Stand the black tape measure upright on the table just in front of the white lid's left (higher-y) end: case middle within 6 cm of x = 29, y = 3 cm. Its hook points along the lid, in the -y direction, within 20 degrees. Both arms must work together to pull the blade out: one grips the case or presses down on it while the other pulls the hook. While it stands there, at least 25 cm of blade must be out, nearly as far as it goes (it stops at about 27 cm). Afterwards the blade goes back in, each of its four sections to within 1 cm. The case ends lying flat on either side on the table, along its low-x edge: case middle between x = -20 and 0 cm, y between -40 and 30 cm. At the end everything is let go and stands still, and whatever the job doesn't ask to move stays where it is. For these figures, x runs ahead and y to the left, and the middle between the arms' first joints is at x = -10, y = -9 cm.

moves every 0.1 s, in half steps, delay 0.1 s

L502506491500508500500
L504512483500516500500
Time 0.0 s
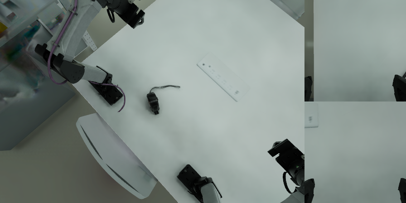C578 R615656239533588532566502425090 L483657372533589531569500428090

L510524466500530497500
L514526455501542493500
L521524444502552491500
L525522442503558490500
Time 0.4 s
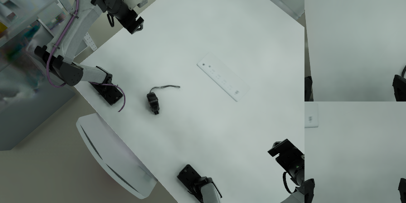C578 R615656239533588532566502425090 L483662368535590526561499421090

L528524442502560488500
L529526441502560488500
L527526439502562488500
L529524438502562488500
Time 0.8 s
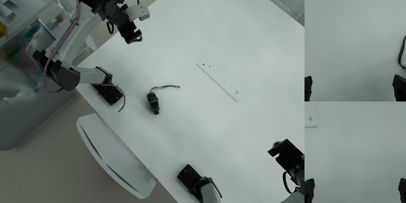C578 R615656239533588532566502425090 L485668360542590515539498408090

L526524438500562487500
L527524437500562487500
L525526435500560487500
L524526434499560486500
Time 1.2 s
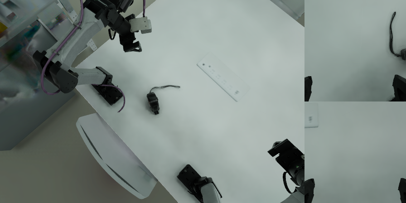C578 R615656239533588532566502425090 L487674352545589502512496401090

L523524436499560486500
L523524436499560486500
L523524436499560486500
L521526434499558486500
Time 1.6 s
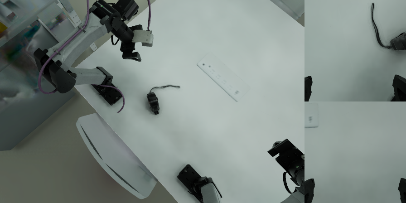C578 R615656239533588532566502425090 L489680344546588489484496401090

L518526434496558486500
L518528434496558486500
L518528434495558488500
L518530434493558489500
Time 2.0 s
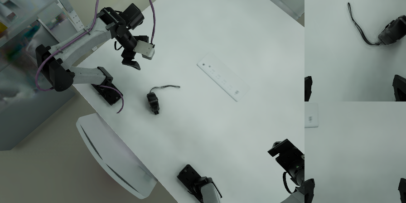C578 R615656239533588532566502425090 L491686336543587477458497409090

L518530434493556489500
L517528436493556489500
L515528435492556488500
L515528435491554489500
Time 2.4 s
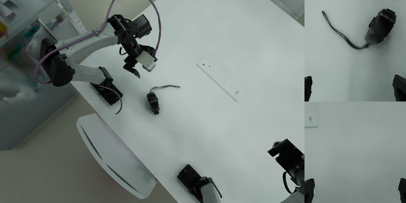C578 R615656239533588532566502425090 L494692327536587465434497425090

L513530435489554491500
L512526439491550492500
L507518451491538492500
L505512457491532492500
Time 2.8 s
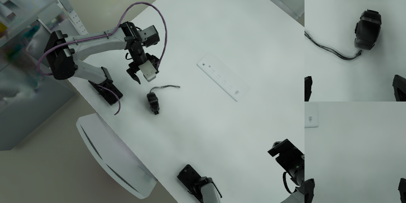C578 R615656239533588532566502425090 L496697320527586457417499444090

L504510461490528494500
L504510461488526495500
L500510463488522498500
L497506466488520498500
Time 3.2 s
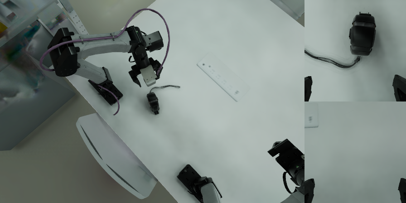C578 R615656239533588532566502425090 L498700316523585454410501456090

L497504466488518498500
L496504468488518498500
L497506466488518498500
L495502472487514500500
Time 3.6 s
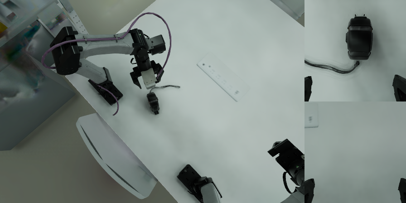C578 R615656239533588532566502425090 L498702314520585452407502464090

L494500476489508501500
L493496481489506501500
L493496481487504503500
L491494479487504503500
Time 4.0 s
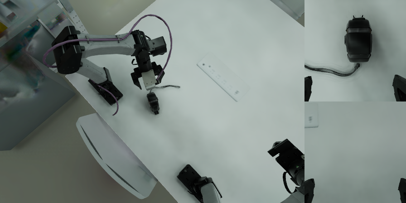C578 R615656239533588532566502425090 L499702313519585451406503467090

L491494479487504503500
L491496482490502502500
L490498487492502504500
L492498491495500503500
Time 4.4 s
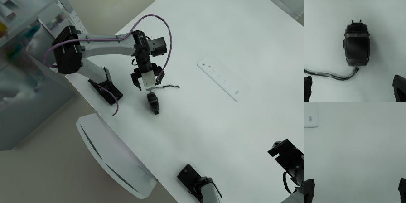C578 R615656239533588532566502425090 L499702312519583448405502468090

L495498496
hold
hold
hold
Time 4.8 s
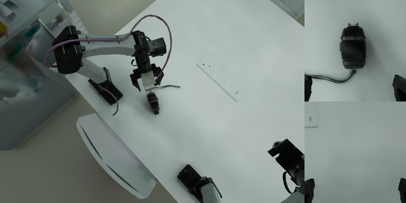C578 R615656239533588532566502425090 L498702311518582446405500468090

hold
L505522491
L510542482
L516564469
L527570468503494497500
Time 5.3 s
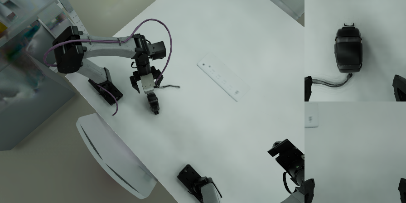C578 R615656239533588532566502425090 L496706308515582445405498470090

L536562473504492493500
L542552481505490491500
L546542486505490488500
L542536488503490490500
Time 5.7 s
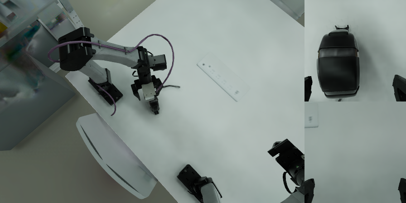C578 R615656239533588532566502425090 L497716302513582445405495471090

L535530490505492491500
L531520497505492491500
L527516499505494491500
L526516501505494494500
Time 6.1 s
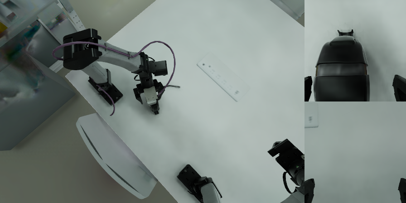C578 R615656239533588532566502425090 L500720299515582445405497469090

L521518500505494497500
L520518498505494497500
L518518500507494495500
L518520500507496495500
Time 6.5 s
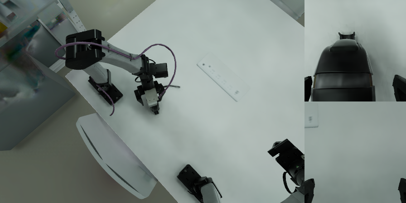C578 R615656239533588532566502425090 L500723297515582444405496469090

L519516503507496495500
L518512507507494495500
L518506510507494495500
L515504510507496495500
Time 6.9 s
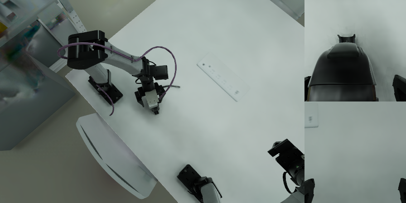C578 R615656239533588532566502425090 L501724296515582444405496469090

L514504512507496495500
L512504510507496495500
L511504509505496497500
L508504506
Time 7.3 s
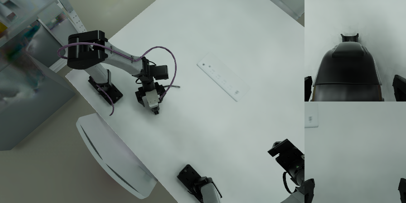C578 R615656239533588532566502425090 L502725296517582445405498468090

L505502504
hold
hold
hold
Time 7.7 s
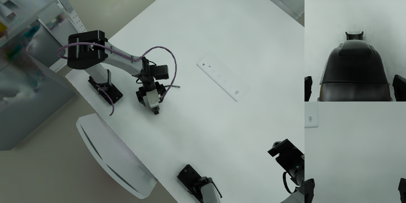C578 R615656239533588532566502425090 L503725297518583447406500467090

hold
L498500499500500500460
L498500499500500500460
L500500500500500500460
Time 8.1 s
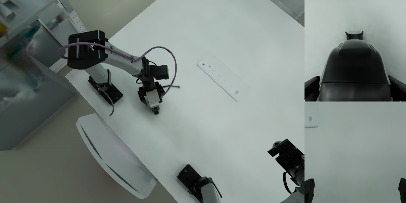C578 R615656239533588532566502425090 L503725297518583447406499466061

L500498500500500500460
L500498500500500500460
L500500500500500500460
L500500500500500500460
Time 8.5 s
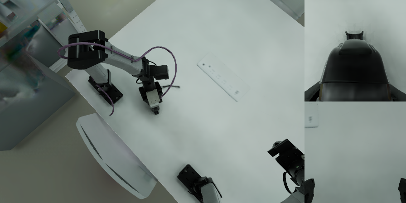C578 R615656239533588532566502425090 L503725297518583447406499466048

R492512516503492500460 L500474500
R483524533506484499460 L500450500
R471540554510474501473 L515432520500496497490
R464542569514466499494 L534416537498492496490
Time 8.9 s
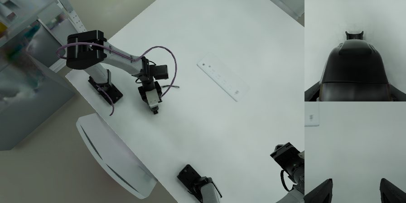C578 R613659241532589533569503427049 L501724298516584448406497466048

R465534570518466497500 L548416543495492491490
R468528572519466495500 L556434555496490489490
R471526572521468494500 L552456559495492491490
R468530575522466495500 L551472566495490493490
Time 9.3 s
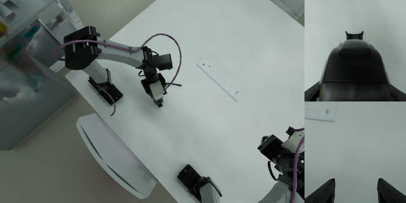C578 R608667250525587542579507439045 L507715306521585451409498458048

R477518556518474497500 L542478546495496493490
R477516556518474497500 L548472545496496489490
R474516562519472495500 L553470552495494488490
R464530571519466495500 L563472568495488488490
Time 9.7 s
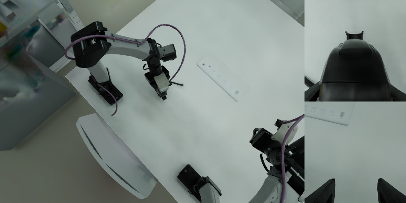C578 R604673258520584550586510450045 L512716315522585452412496453048

R472522555515472497500 L554472553495492488490
R475518558518472497500 L554470551496494486490
R474520562518470497500 L556470552495494488490
R464536571518466500500 L563472568495488488490
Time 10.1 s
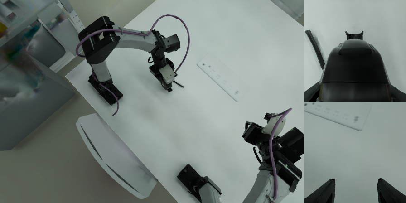C578 R600677266514581557592511462045 L518716325525585454416497446048

R471530557514472502500 L553472552495492488490
R472526558516472500500 L551470551495492488490
R471524562517470498500 L554470553495492488490
R461534572518464500500 L563470568496488489490
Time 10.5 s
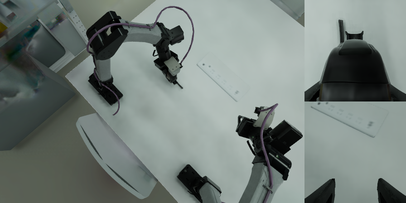C578 R596683273506578562596513474045 L524716335529585456420497441048

R468528554516472500500 L553470555496490486490
R468528557517470498500 L556474552496490489490
R465528564520468498500 L560478550495488491490
R460534573518464500500 L570482556495486491490
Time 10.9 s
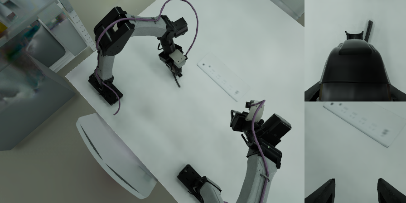C578 R591689281498575566598514488045 L531716344532585458423497436048

R456542575518462500500 L573492538496488489490
R456540575521460500500 L575500513497492487490
R458534572521462500500 L572504495496494489490
R455536572523460501500 L565504491497498487490
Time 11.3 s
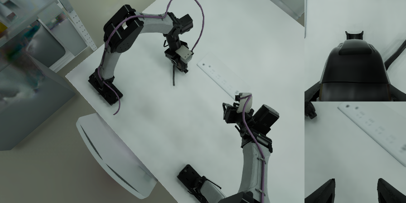C578 R586697291486571569599514505045 L538719349534585460428496431048

R454536574524460499500 L557508488497500487490
R454532574524460499500 L547512490497500487490
R453530575524460499500 L531512494496500492490
R455526579524458499500 L518514494494500495490
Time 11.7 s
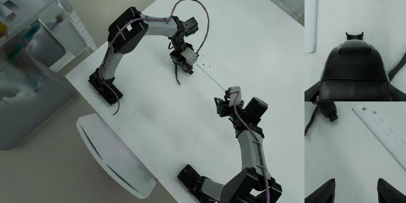C578 R580707300474567569596515522045 L545721348537584462428501431048

R457518579527460499500 L512510495494500498490
R457518579527458499500 L514498496495500493490
R453524575526458501500 L515498497496500492490
R452524572523460501500 L515500497496500492490
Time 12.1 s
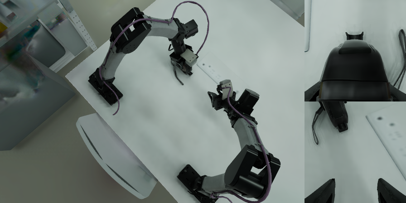C578 R575714311463562569591512539045 L545725348535585460428497431048

R453526565523462501500 L515504497496500492490
R457522555520464501500 L514506496496500492490
R461518546519468503500 L515508497496500492490
R466514537516472503500 L515510497498500493490
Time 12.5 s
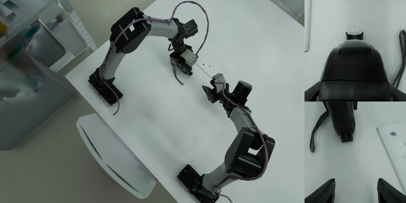C578 R570720321452557567584507554045 L545725348536584460428497430048

R468512528512476505500 L515510497498500493490
R475506518509482505500 L515510497498500493490
R474506515506484505500 L515510497499500494490
R474506512506484505500 L515510497499502494490
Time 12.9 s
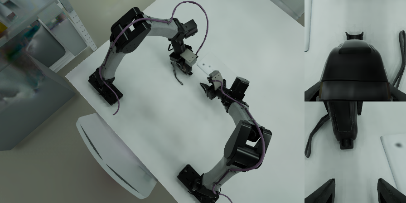C578 R568722325447554566580504560045 L545725348536584460428497430048

R474510515505484504500 L515510497499502494490
R474512512503484505500 L515510497499502494490
R475514511503484505500 L514510496
R474516509502484507500 L514510496
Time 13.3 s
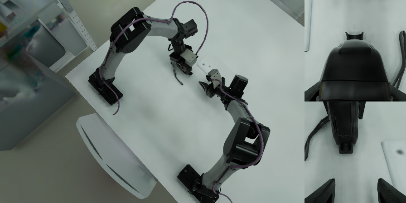C578 R567723328445553565577502564045 L545725348536584459429497430048

R476514504501488506500 L514510496
R477510499499490507500 L513508497
R478508495498490506500 L510508498
R481506495498492506500 L505508497
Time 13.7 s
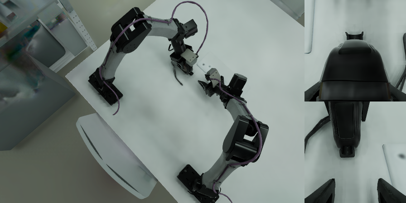C578 R566724329444552564576500566045 L546725348538583459429498430048

R481506495496492507500 L504506495
R483506496496492507500 L501506496
R485506496498494506500 L500504497
R488506495499496504500 L501506496
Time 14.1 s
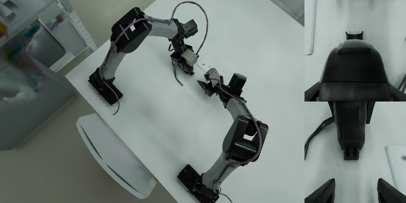C578 R565724329442551563574502567045 L546725348539582459429499430048

R494504495 L501506496
R497504497 L500506497
R500504497 L500504497
R500506497 L501504496
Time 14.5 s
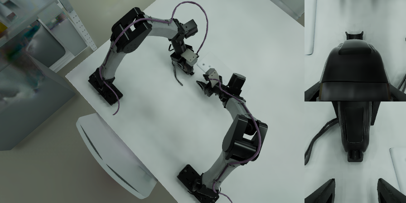C578 R564724329440550562573503568045 L546725348539582459429499430048

R501504498 L501506496
L500504497
L501506496
L501504496
R486512514 L500504497
R474518525 L500504500
R474516528 L500504500
R477510533 L500504500
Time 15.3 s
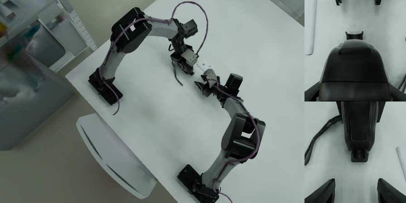C578 R560727329438551560572505569045 L546725348539582459429499430048

R491498542504506495500 L500504500
R498494546507506495500 L500504500
R498496540504506495500 L500504500
R501496530503506497500 L500504500
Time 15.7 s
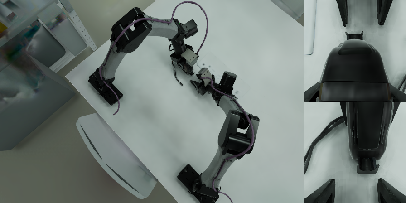C578 R556730332437550559571505570045 L546725348539582459429499430048

R503498528501508496500 L500504500
R503496528504508495500 L500504500
R503498531504506495500 L500504500
R500500531504506495500 L500504500
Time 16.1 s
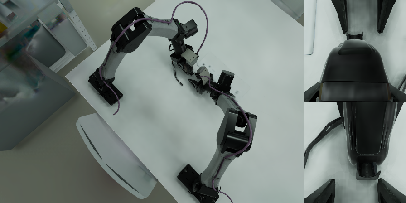C578 R555731334437550560571506570045 L546725348539582459429499430048

R500500528504506495500 L500504500
R502500523501506496500 L500504500
R506500515498506496500 L500504500
R510500513498506496500 L500504500
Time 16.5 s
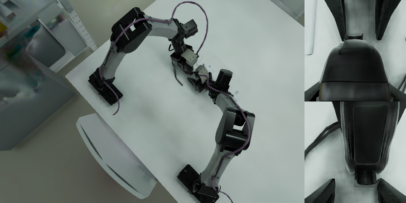C578 R553731336437549560571504570045 L546725348539582459429499430048

R510500513498506496500 L500504500
R510500513498506496500 L500504500
R509500511498506496500 L500504500
R506500505 L500504500
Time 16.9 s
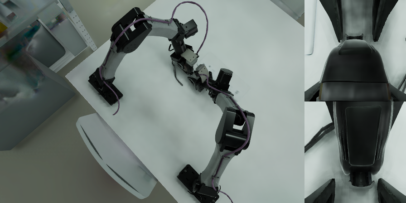C578 R554731337439550561572503569045 L546725348539582459429499430048

L500506500
L500504500
L500504500
L500504500
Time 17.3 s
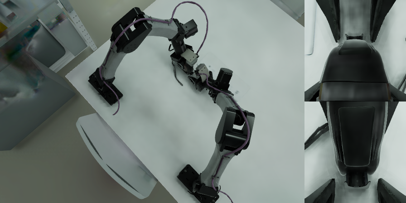C578 R554731338440551562573503569045 L546725348539582459429499430048

L500506500
L500504500
R500500500500500500460 L500504500
R498500499500500500460 L500506500
R500500497500500500477 L500504500
R497500497499500502477 L500504500
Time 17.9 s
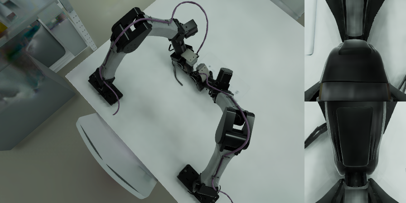C578 R555731338440551562573503568024 L546725348539582459428499430048

R498500496499500502477 L500506500
R513500482 L500504500
R526500469 L500504500
R545500446 L500504500
R558500428 L500504500
R552500434 L499504502
R555498434 L497504500
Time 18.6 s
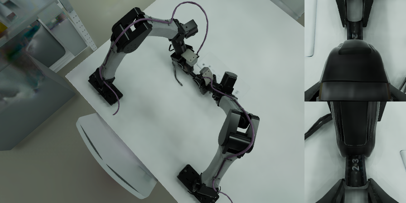C578 R560731332441551562574503568024 L547725348539582459428500431048

R556498433 L496504502
R554498433 L496504502
R559496429 L493506502
R560496425 L490504502502498507490
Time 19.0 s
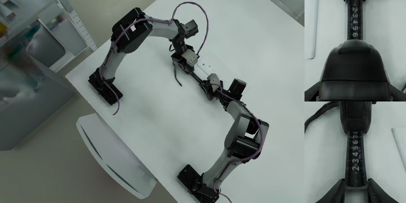C578 R568731324440550562574504568023 L548725347540581458428500431048

R555496431 L489506504502498507490
R559496427 L486506504502498507490
R559496424 L483506504504498508490
R553496427 L482506506502498510490
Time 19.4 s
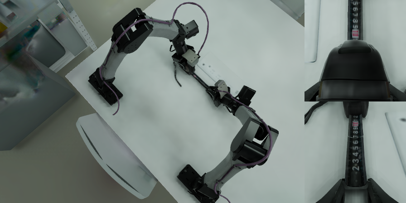C578 R577731316440550562573504568023 L549725347541581458428501431048

R556496424 L482506506502498510490
R560496422 L479506506502498510490
R552496429 L481504505502498510490
R553496430 L482504506501498508490
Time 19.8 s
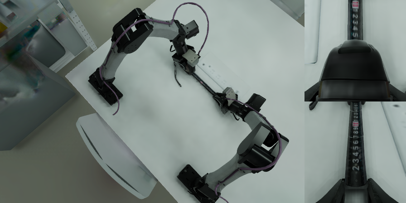C578 R585731307439549563573504568023 L549725347542581458428502431048

R550496435 L483504504501498508490
R547494438 L483504504501498508490
R532494456 L483504504501498508490
R525496464 L485504503501498508490
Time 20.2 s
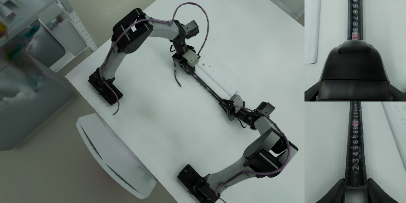C578 R593731298440550563574504567023 L549725347542581458427502431048

R523496470 L485504503501498508490
R523498470 L485504503502498507490
R519498471 L485504503501498508490
R516498474 L485504503502498507490
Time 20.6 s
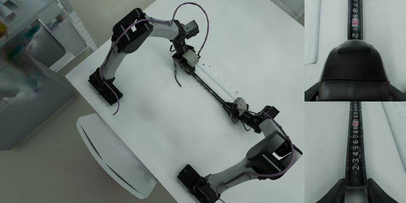C578 R596730295440550562574504568023 L549725347542581458427502431048

R515498476 L486504501502498507490
R515498476 L486504501502498507490
R515498476 L486504501502498507490
R514498477 L485504503502498507490
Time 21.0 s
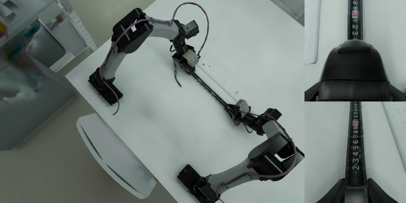C578 R598730292440550562574504568023 L549725347542581458427502431048

R510498482 L485504503502498507490
R506498487 L485504503502498507490
R503498490 L486504501502498507490
R502500491 L486504501502498507490
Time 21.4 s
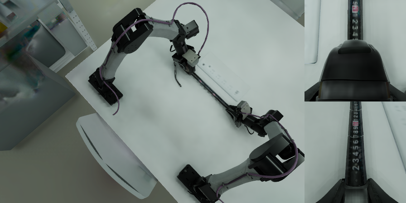C578 R600730291440551562574504568023 L549725347542581458427502431048

R501498493 L486504501502498507490
R499500494 L485504503502498507490
L485504503502498507490
R496500499 L486504501502498507490
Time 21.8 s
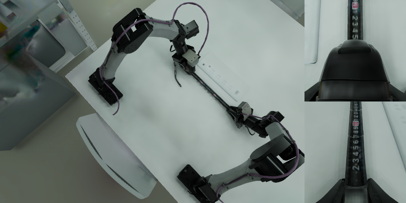C578 R601730290440550562573504568023 L549725347542581458427502431048

R496500502 L486504501501498508490
L486504501501498508490
L486504504502498507490
L485504503502498507490
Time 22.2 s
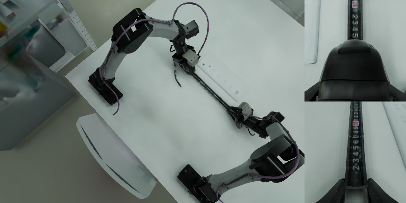C578 R601730289440550562573504568023 L549725347542581458427502432048

L485504503501498508490
L486504501501498508490
L486504501501498508490
R486500517 L486504501501498508490
R472500531 L486504501501498508490
R452500554 L486504501501498508490
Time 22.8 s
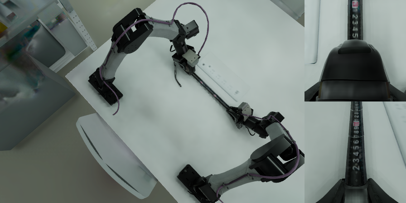C578 R600730290440550562573504568023 L549725347541581458427502432048

R438498568 L486504501499498507490
R446494562 L486504501499498507490
R445494563 L486504501499498507490
R443494565 L486504501498498506490
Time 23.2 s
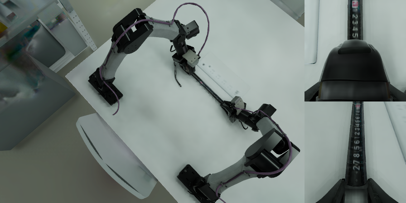C578 R592731298438549562572504569023 L549725347541581459427502432048

R446494564 L486504501498498506490
R442494566 L486504501498496506490
R439496569 L486504501498496506490
R445496563498504496490 L486504501498496506490
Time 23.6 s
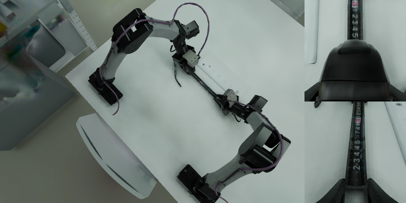C578 R584731307438549561572504570023 L549725347541581459427502432048

R442496566498504496490 L487504500498496506490
R439496569 L487504500498496506490
R442496566 L486504501498496506490
R438496571 L486504501498496506490
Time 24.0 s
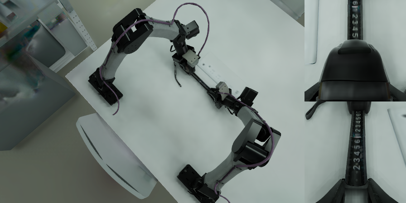C578 R576731316439551561572504569023 L549725347541581459426502432048

R433496574 L487504503498496506490
R437496570 L487504503498496506490
R434496573 L487504503498496506490
R434496570 L487504500498496506490
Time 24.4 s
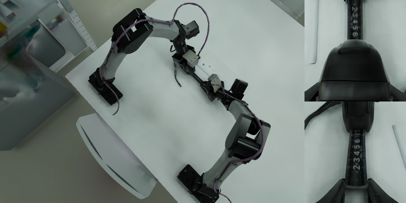C578 R567731325439552560572504569023 L549725347541581459426502432048

R444498560 L489504501498496506490
R449498551 L489504501498496506490
R454498545 L489504501498496506490
R465498536 L489504501498496506490
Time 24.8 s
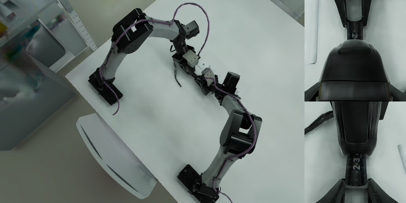C578 R561731333440552560572504569023 L549725347541581459426503432048

R473498527 L489504501498496506490
R482498516503504503534 L489504501498496506490
R483498514503504503534 L489504501498496506490
R484498513502504504527 L489504501498498506490
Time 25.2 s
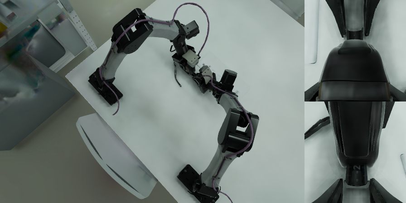C578 R558731335439552560572502570042 L549725347541581459427502432048

R498500512501506506500 L488504498
R514498509499510504500 L488502498
R512500505498508506500 L488502498
R510500503496508505500 L488502498
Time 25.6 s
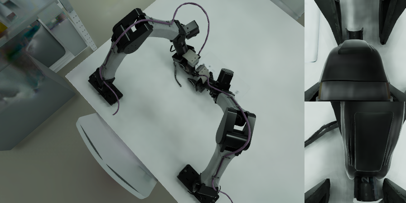C578 R555731336439551560571501571056 L549725347541582459428501431048

R507500501497506503500 L488502498
R515498492 L488502498
R521498484 L490502497
R526498478 L488502498
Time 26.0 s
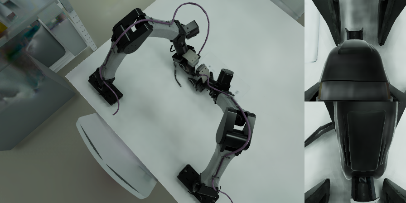C578 R555731337440550562572502569056 L549725347541582459428501431048

R524498478 L488502498
R521498478 L488502498
R519498477 L488502498
R519498474494500498500 L488502498
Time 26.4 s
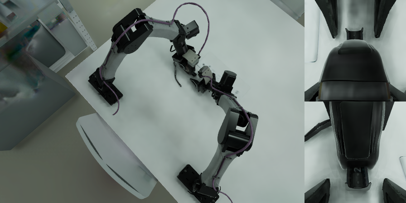C578 R558731335439548563573502568056 L549725347541582459428501431048

R520498473494500498500 L490502497
R520498473494500498500 L490502497
R515498476494498498500 L488502498
R510496479493498496500 L488502498
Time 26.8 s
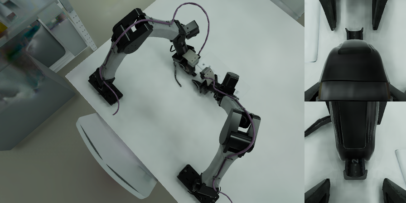C578 R561731334439548563573502568056 L549725347541582459428501431048

R505498481493498496500 L490502497
R504496485493500496500 L490502497
R504496485495500496500 L490502497
R504496485495500496500 L488502498
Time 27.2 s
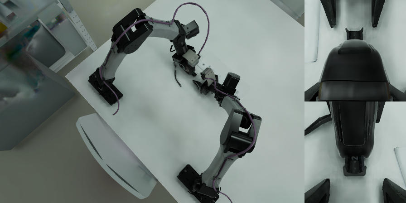C578 R561731333439548563573502569056 L549725347541582459428501431048

R503496487494500498500 L488502498
R502498491 L488502498
R500498497 L490502497
L490502497
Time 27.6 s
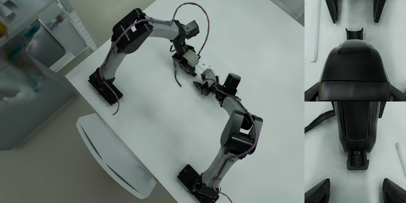C578 R562731331440550562573503569056 L549725347541582459428501431048

L488502498
R499496502 L488502498
R499496502 L490502497
R499496502 L490502497
R500496503 L490502497
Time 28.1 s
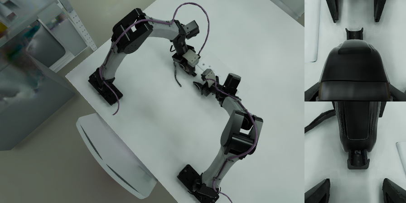C578 R562731331440551561573503569056 L549725347541582459428501431048

L488502498
L488502498
L488502498
R499498502500500500460 L490502497
R499498502500500500460 L490502497
R499498502502500501470 L488502498
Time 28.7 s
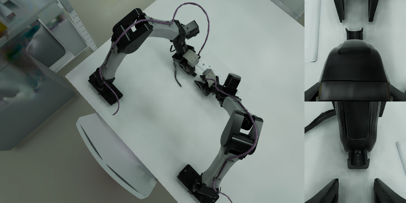C578 R562731331440551561573504568027 L549725347541582459428501431048

R500498503502500501490 L490502497
L490502497
R499498504 L490502497
R499498504 L488502498
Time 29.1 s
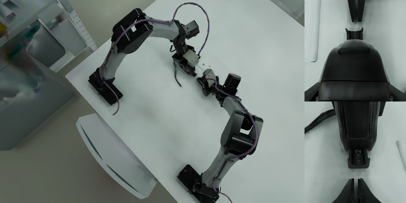C578 R562731331440551561573505568004 L549725347541582459428501431048

R499498504 L490502497
L490502497
R500498503 L490502497
R491498514 L490502497
R484500523 L490502497
R485500524 L488502498
R480504527 L490502497
R479514522 L490502497
R479520519 L490502497
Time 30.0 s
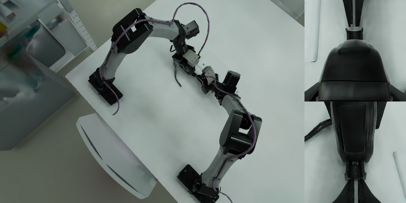C578 R560728334440550562573503568004 L549725347541582459428501431048

R482520516 L490502497
R479518516 L488502498
R476516519 L488502498
R473516519 L490502497
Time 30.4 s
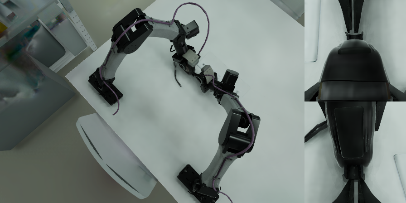C578 R560729336440551562574504567004 L549725347541582459428501431048

R473516519 L490502497
R477516515 L490502497
R481516510 L490502497
R484516507 L490502497
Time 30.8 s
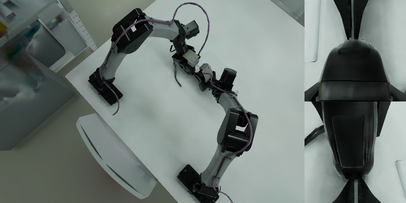C578 R558729337440551562574504567004 L549725347541582459428501430048

R485516506 L490502497
R485516506 L490502497
R485516506 L490502497
R488514505 L490502497
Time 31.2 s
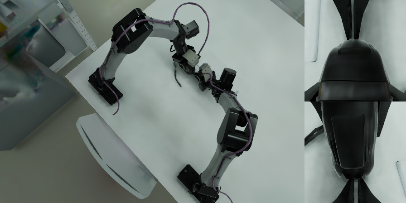C578 R558730338440551562574504567004 L549725347541582459428501430048

R492508504 L490502497
R493502502 L490502497
R494502501 L493502496
R494502501 L494502495
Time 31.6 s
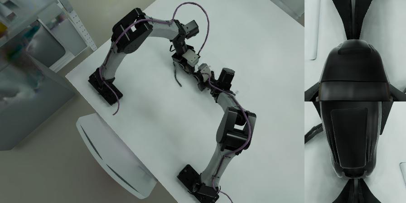C578 R557731338440551562574504568004 L548725347540582459428501430048

R496502499 L494502495
R497502500 L495502493
L497502495
L497502495
L497502495
L497502495
L498502493
L498502493
L498502493
L498502493
R510494485 L498502493
R523486472 L498502493
R544470451500498500540 L496476489501506493490
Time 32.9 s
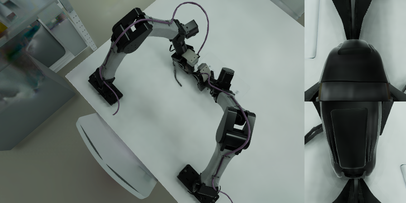C578 R556731338440550562573503568004 L548725348540582459428500430048

R563452428498500499540 L494452482502510486490
R579428415497500500540 L489420460505516473490
R591402417501502498540 L495388441505522457490
R576394431506498499538 L514380418505524444490
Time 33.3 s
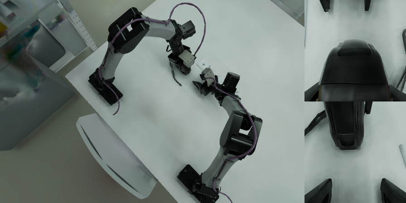C578 R563728330440553560573506568061 L540725346536584460427499431048

R555402437507496501518 L545372412505526429490
R531436450503496503500 L578378438506522427490
R512462461502496504500 L601384470505518429490
R506474471 L612388494502512432490
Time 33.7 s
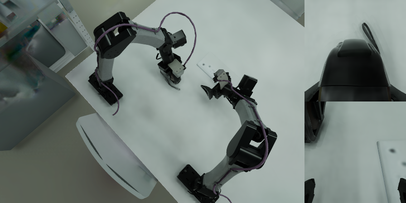C578 R571718325441552562574503567089 L529723334533585458422499437048

R508474475 L608392499500510435490
R511470481 L603392498499510436490
R511468481 L600392495499510439490
R521456475 L589388468500514432490
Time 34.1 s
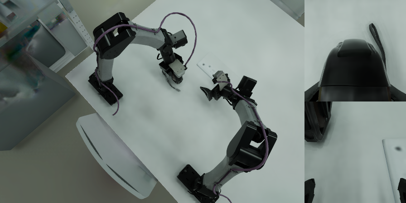C578 R570718322440552560573505568089 L532721334536584460422504438048

R528454476 L573394438499518429490
R526462478 L550414412497522432490
R518474479 L527442393493524442490
R508486484 L528460419492518454490
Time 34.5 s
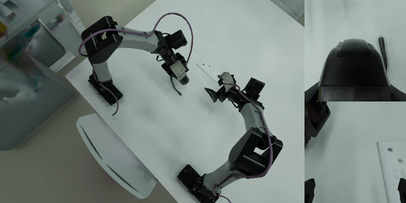C578 R575711319440550562573503568089 L536711327551576461421524443048

R502490491 L533454426493516450490
R503492497 L539442426496516442490
R503492500 L535434412497518438490
R504492501 L539434426498518443490
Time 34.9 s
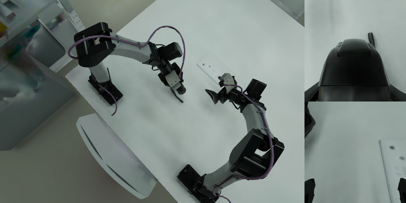C578 R575711318439551561573504568089 L533712315555571457420531449048

R504492501 L541432430498516443490
R503492503 L539432428498514441490
R503492503 L531432416500514438490
R503494503 L533434429498514443490
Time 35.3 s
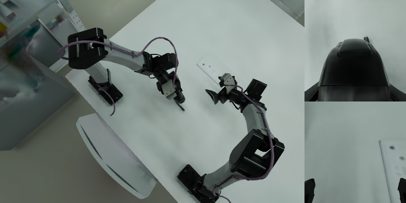C578 R575710317439551561573504568089 L531711303560565453420541455048

R503496503 L538428430498512441490
L539422428497510438490
L534418416498512433490
L532418428495512441490
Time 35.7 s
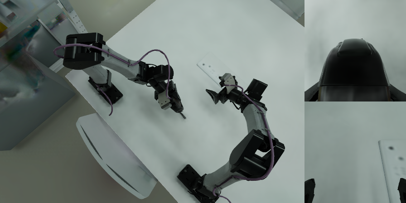C578 R575710317439550562573504568089 L529711292563559450422551463048

L535412430493510437490
L534408425493510434490
L529408412492510431490
L527412424490510440490
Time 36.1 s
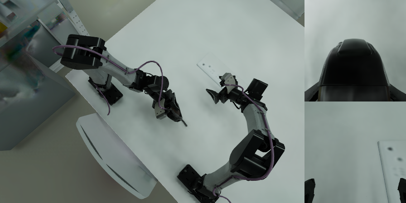C578 R575710318440550562573503568089 L527709281566553446427562471048

L528414427488508440490
L526414425488508440490
L520414410489510436490
L517414423486510442490
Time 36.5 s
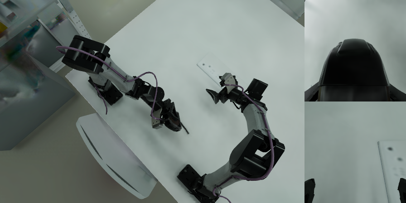C578 R575710318440550562573504568089 L526708270568546443433571477048

L516416425486510442490
L516418422488510440490
L512422414489510439490
L506448424494512454490
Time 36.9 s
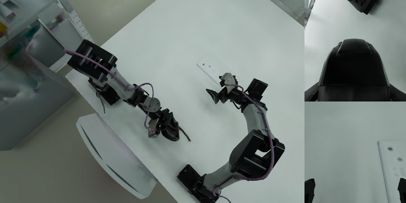C578 R575710318440550562573503568089 L524709259568541439439578486048

L512464445495508465490
L524458465492502470490
L528466476491498477490
L526470478491500479490
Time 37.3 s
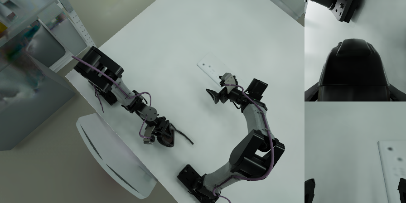C578 R575710318440550562573503568089 L520715254565546439440580496048

L525474479490500484490
L524474478490502484490
L525466476487502481490
L526462475485502480490
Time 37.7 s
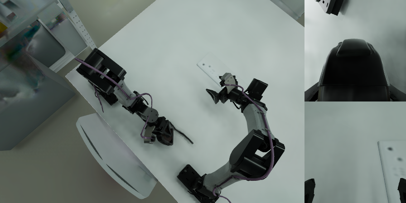C578 R575710318440550562573503568089 L519720255563552442436577500048

L527460473485502480490
L529460472485502480490
L530460470484502479490
L530460470484502479490
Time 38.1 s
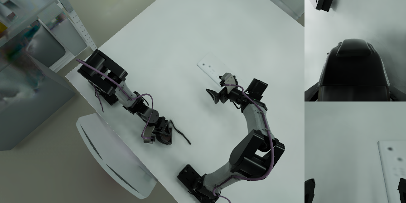C578 R575710318440550562573503568089 L518723256561556444433575502048

L529462472485502480490
L529460472484502479490
L529460472484502479490
L527458473484502479490
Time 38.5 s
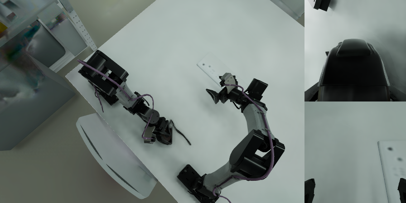C578 R575710318440550562573503568089 L518724256561556444433574502048

L527458473484502479490
L527460473484502479490
L527460473484502479490
L526460475485502480490
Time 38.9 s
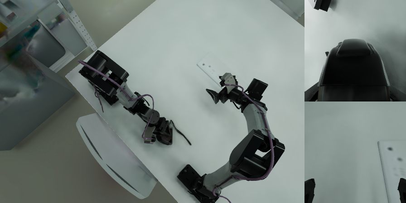C578 R575710318440550562573503568089 L519724255561556444434575502048

L521458478487502481490
L517460483486500483490
L516460484487500484490
L516460484487500484490
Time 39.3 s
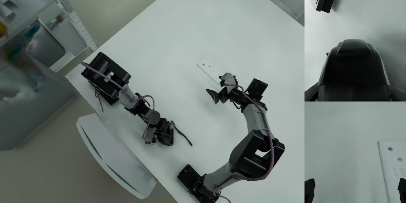C578 R575710318440550562573503568089 L520724254561555443435576502048

L516460487487500484490
L516462487489500485490
L515466489490500487490
L512472492491500489490
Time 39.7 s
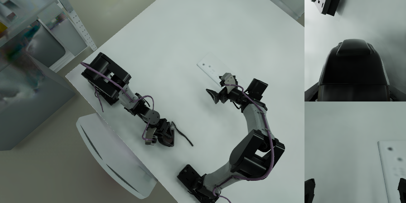C578 R575710318440550562573503568089 L521722253563551442437578500048

L508480494494500492490
L505486497495500496490
L501494498
hold
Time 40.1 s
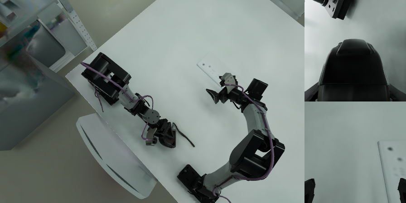C578 R575710318440550562573503568089 L522719252565547440440580498048

hold
hold
hold
hold
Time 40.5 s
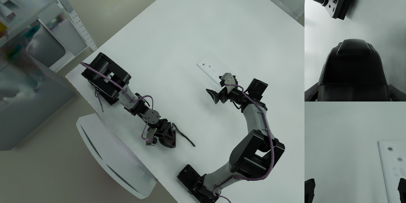C578 R575710318440550562573503568089 L522719252565547440440580498048

hold
hold
hold
hold
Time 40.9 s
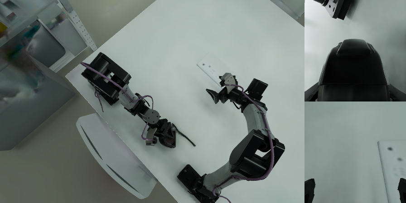C578 R575710318440550562573503568089 L522719252565547440440580498048

hold
hold
hold
hold
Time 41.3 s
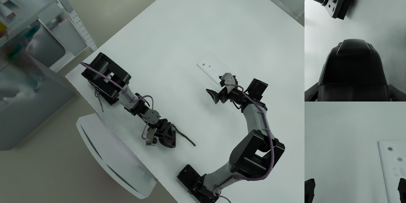C578 R575710318440550562573503568089 L522719252565547440440580498048

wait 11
L499508502502500501490
L499518502505500504490
L497526503508500506490
L496534505508500509490
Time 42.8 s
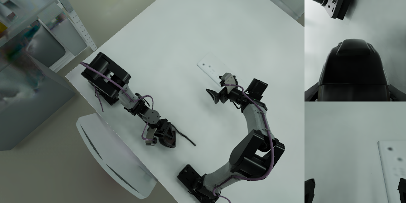C578 R575710318440550562573503568089 L522719252564548440439580498048

L495542506509500511490
L494550508513500513490
L491548508511500512490
L491544508509500511490
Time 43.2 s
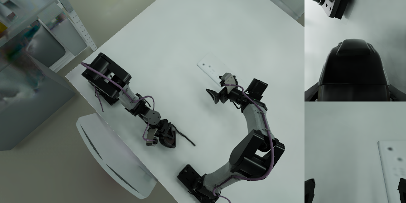C578 R575710318440550562573503568089 L522720252564549441438579499048

L491538508508500509540
L491534508508500506540
L491534508508500506536
L488542511509500511505
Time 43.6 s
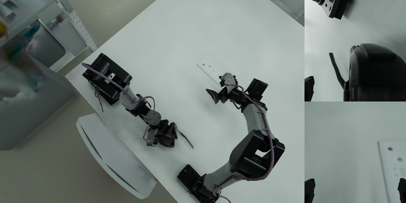C578 R575710318440550562573503568089 L523720252564549440439579499087

L487542513511500512500
L487538513509500511500
L490528512509498508500
L491524511508498506500
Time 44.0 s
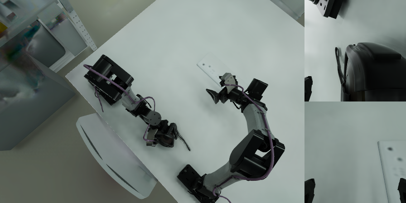C578 R575710318440550562573503568089 L522722252563550441437578500089

L479520525508498506500
L468516541508498506500
L455514557508498506500
L445510566508500506500
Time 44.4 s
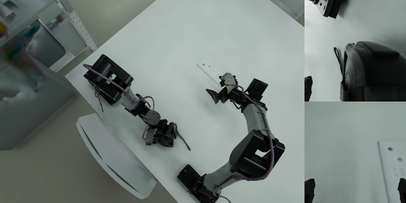C578 R575710318440550562573503568089 L520722253563550441437578500089

L447504570508500506500
L448496569505500507500
L459464565
L471432559
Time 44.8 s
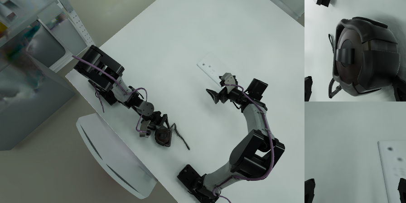C578 R575710318440550562573503568089 L513722264563554443435576501089

L483424546
L475452536504508508500
L472500521507508516500
L474518509507508516500
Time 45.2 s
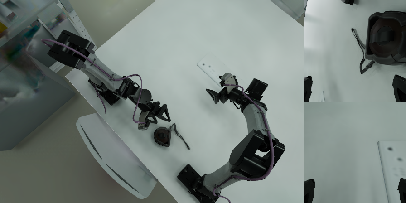C578 R575710318440550562573503568089 L513707271566548443440580498089

L480518502505506512500
L487506500502506507500
L493498499
L495494496
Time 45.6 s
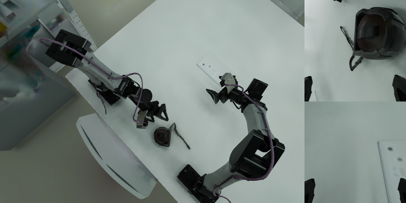C578 R575710318440550562573503568089 L511711272562555444435576502089

L498490496
L500490497
L501494498
hold
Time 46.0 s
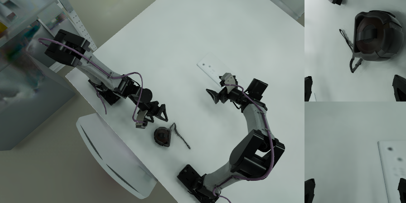C578 R575710318440550562573503568089 L510710272561554442435576503089

hold
hold
hold
hold
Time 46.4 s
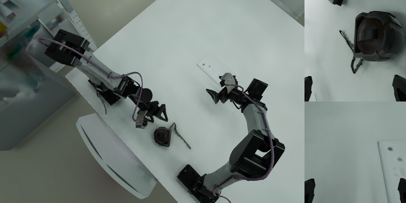C578 R575710318440550562573503568089 L510710272561554442435576503089

hold
hold
hold
hold
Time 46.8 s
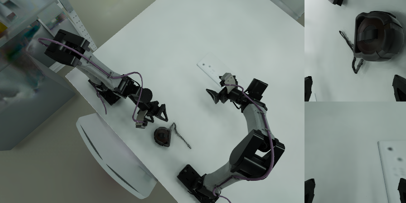C578 R575710318440550562573503568089 L510710272561554442435576503089

hold
hold
hold
hold
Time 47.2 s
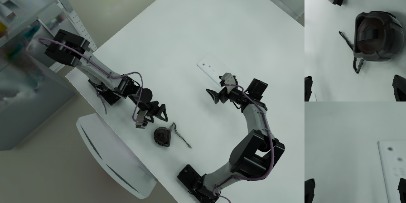C578 R575710318440550562573503568089 L510710272561554442435576503089

hold
hold
hold
hold
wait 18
done
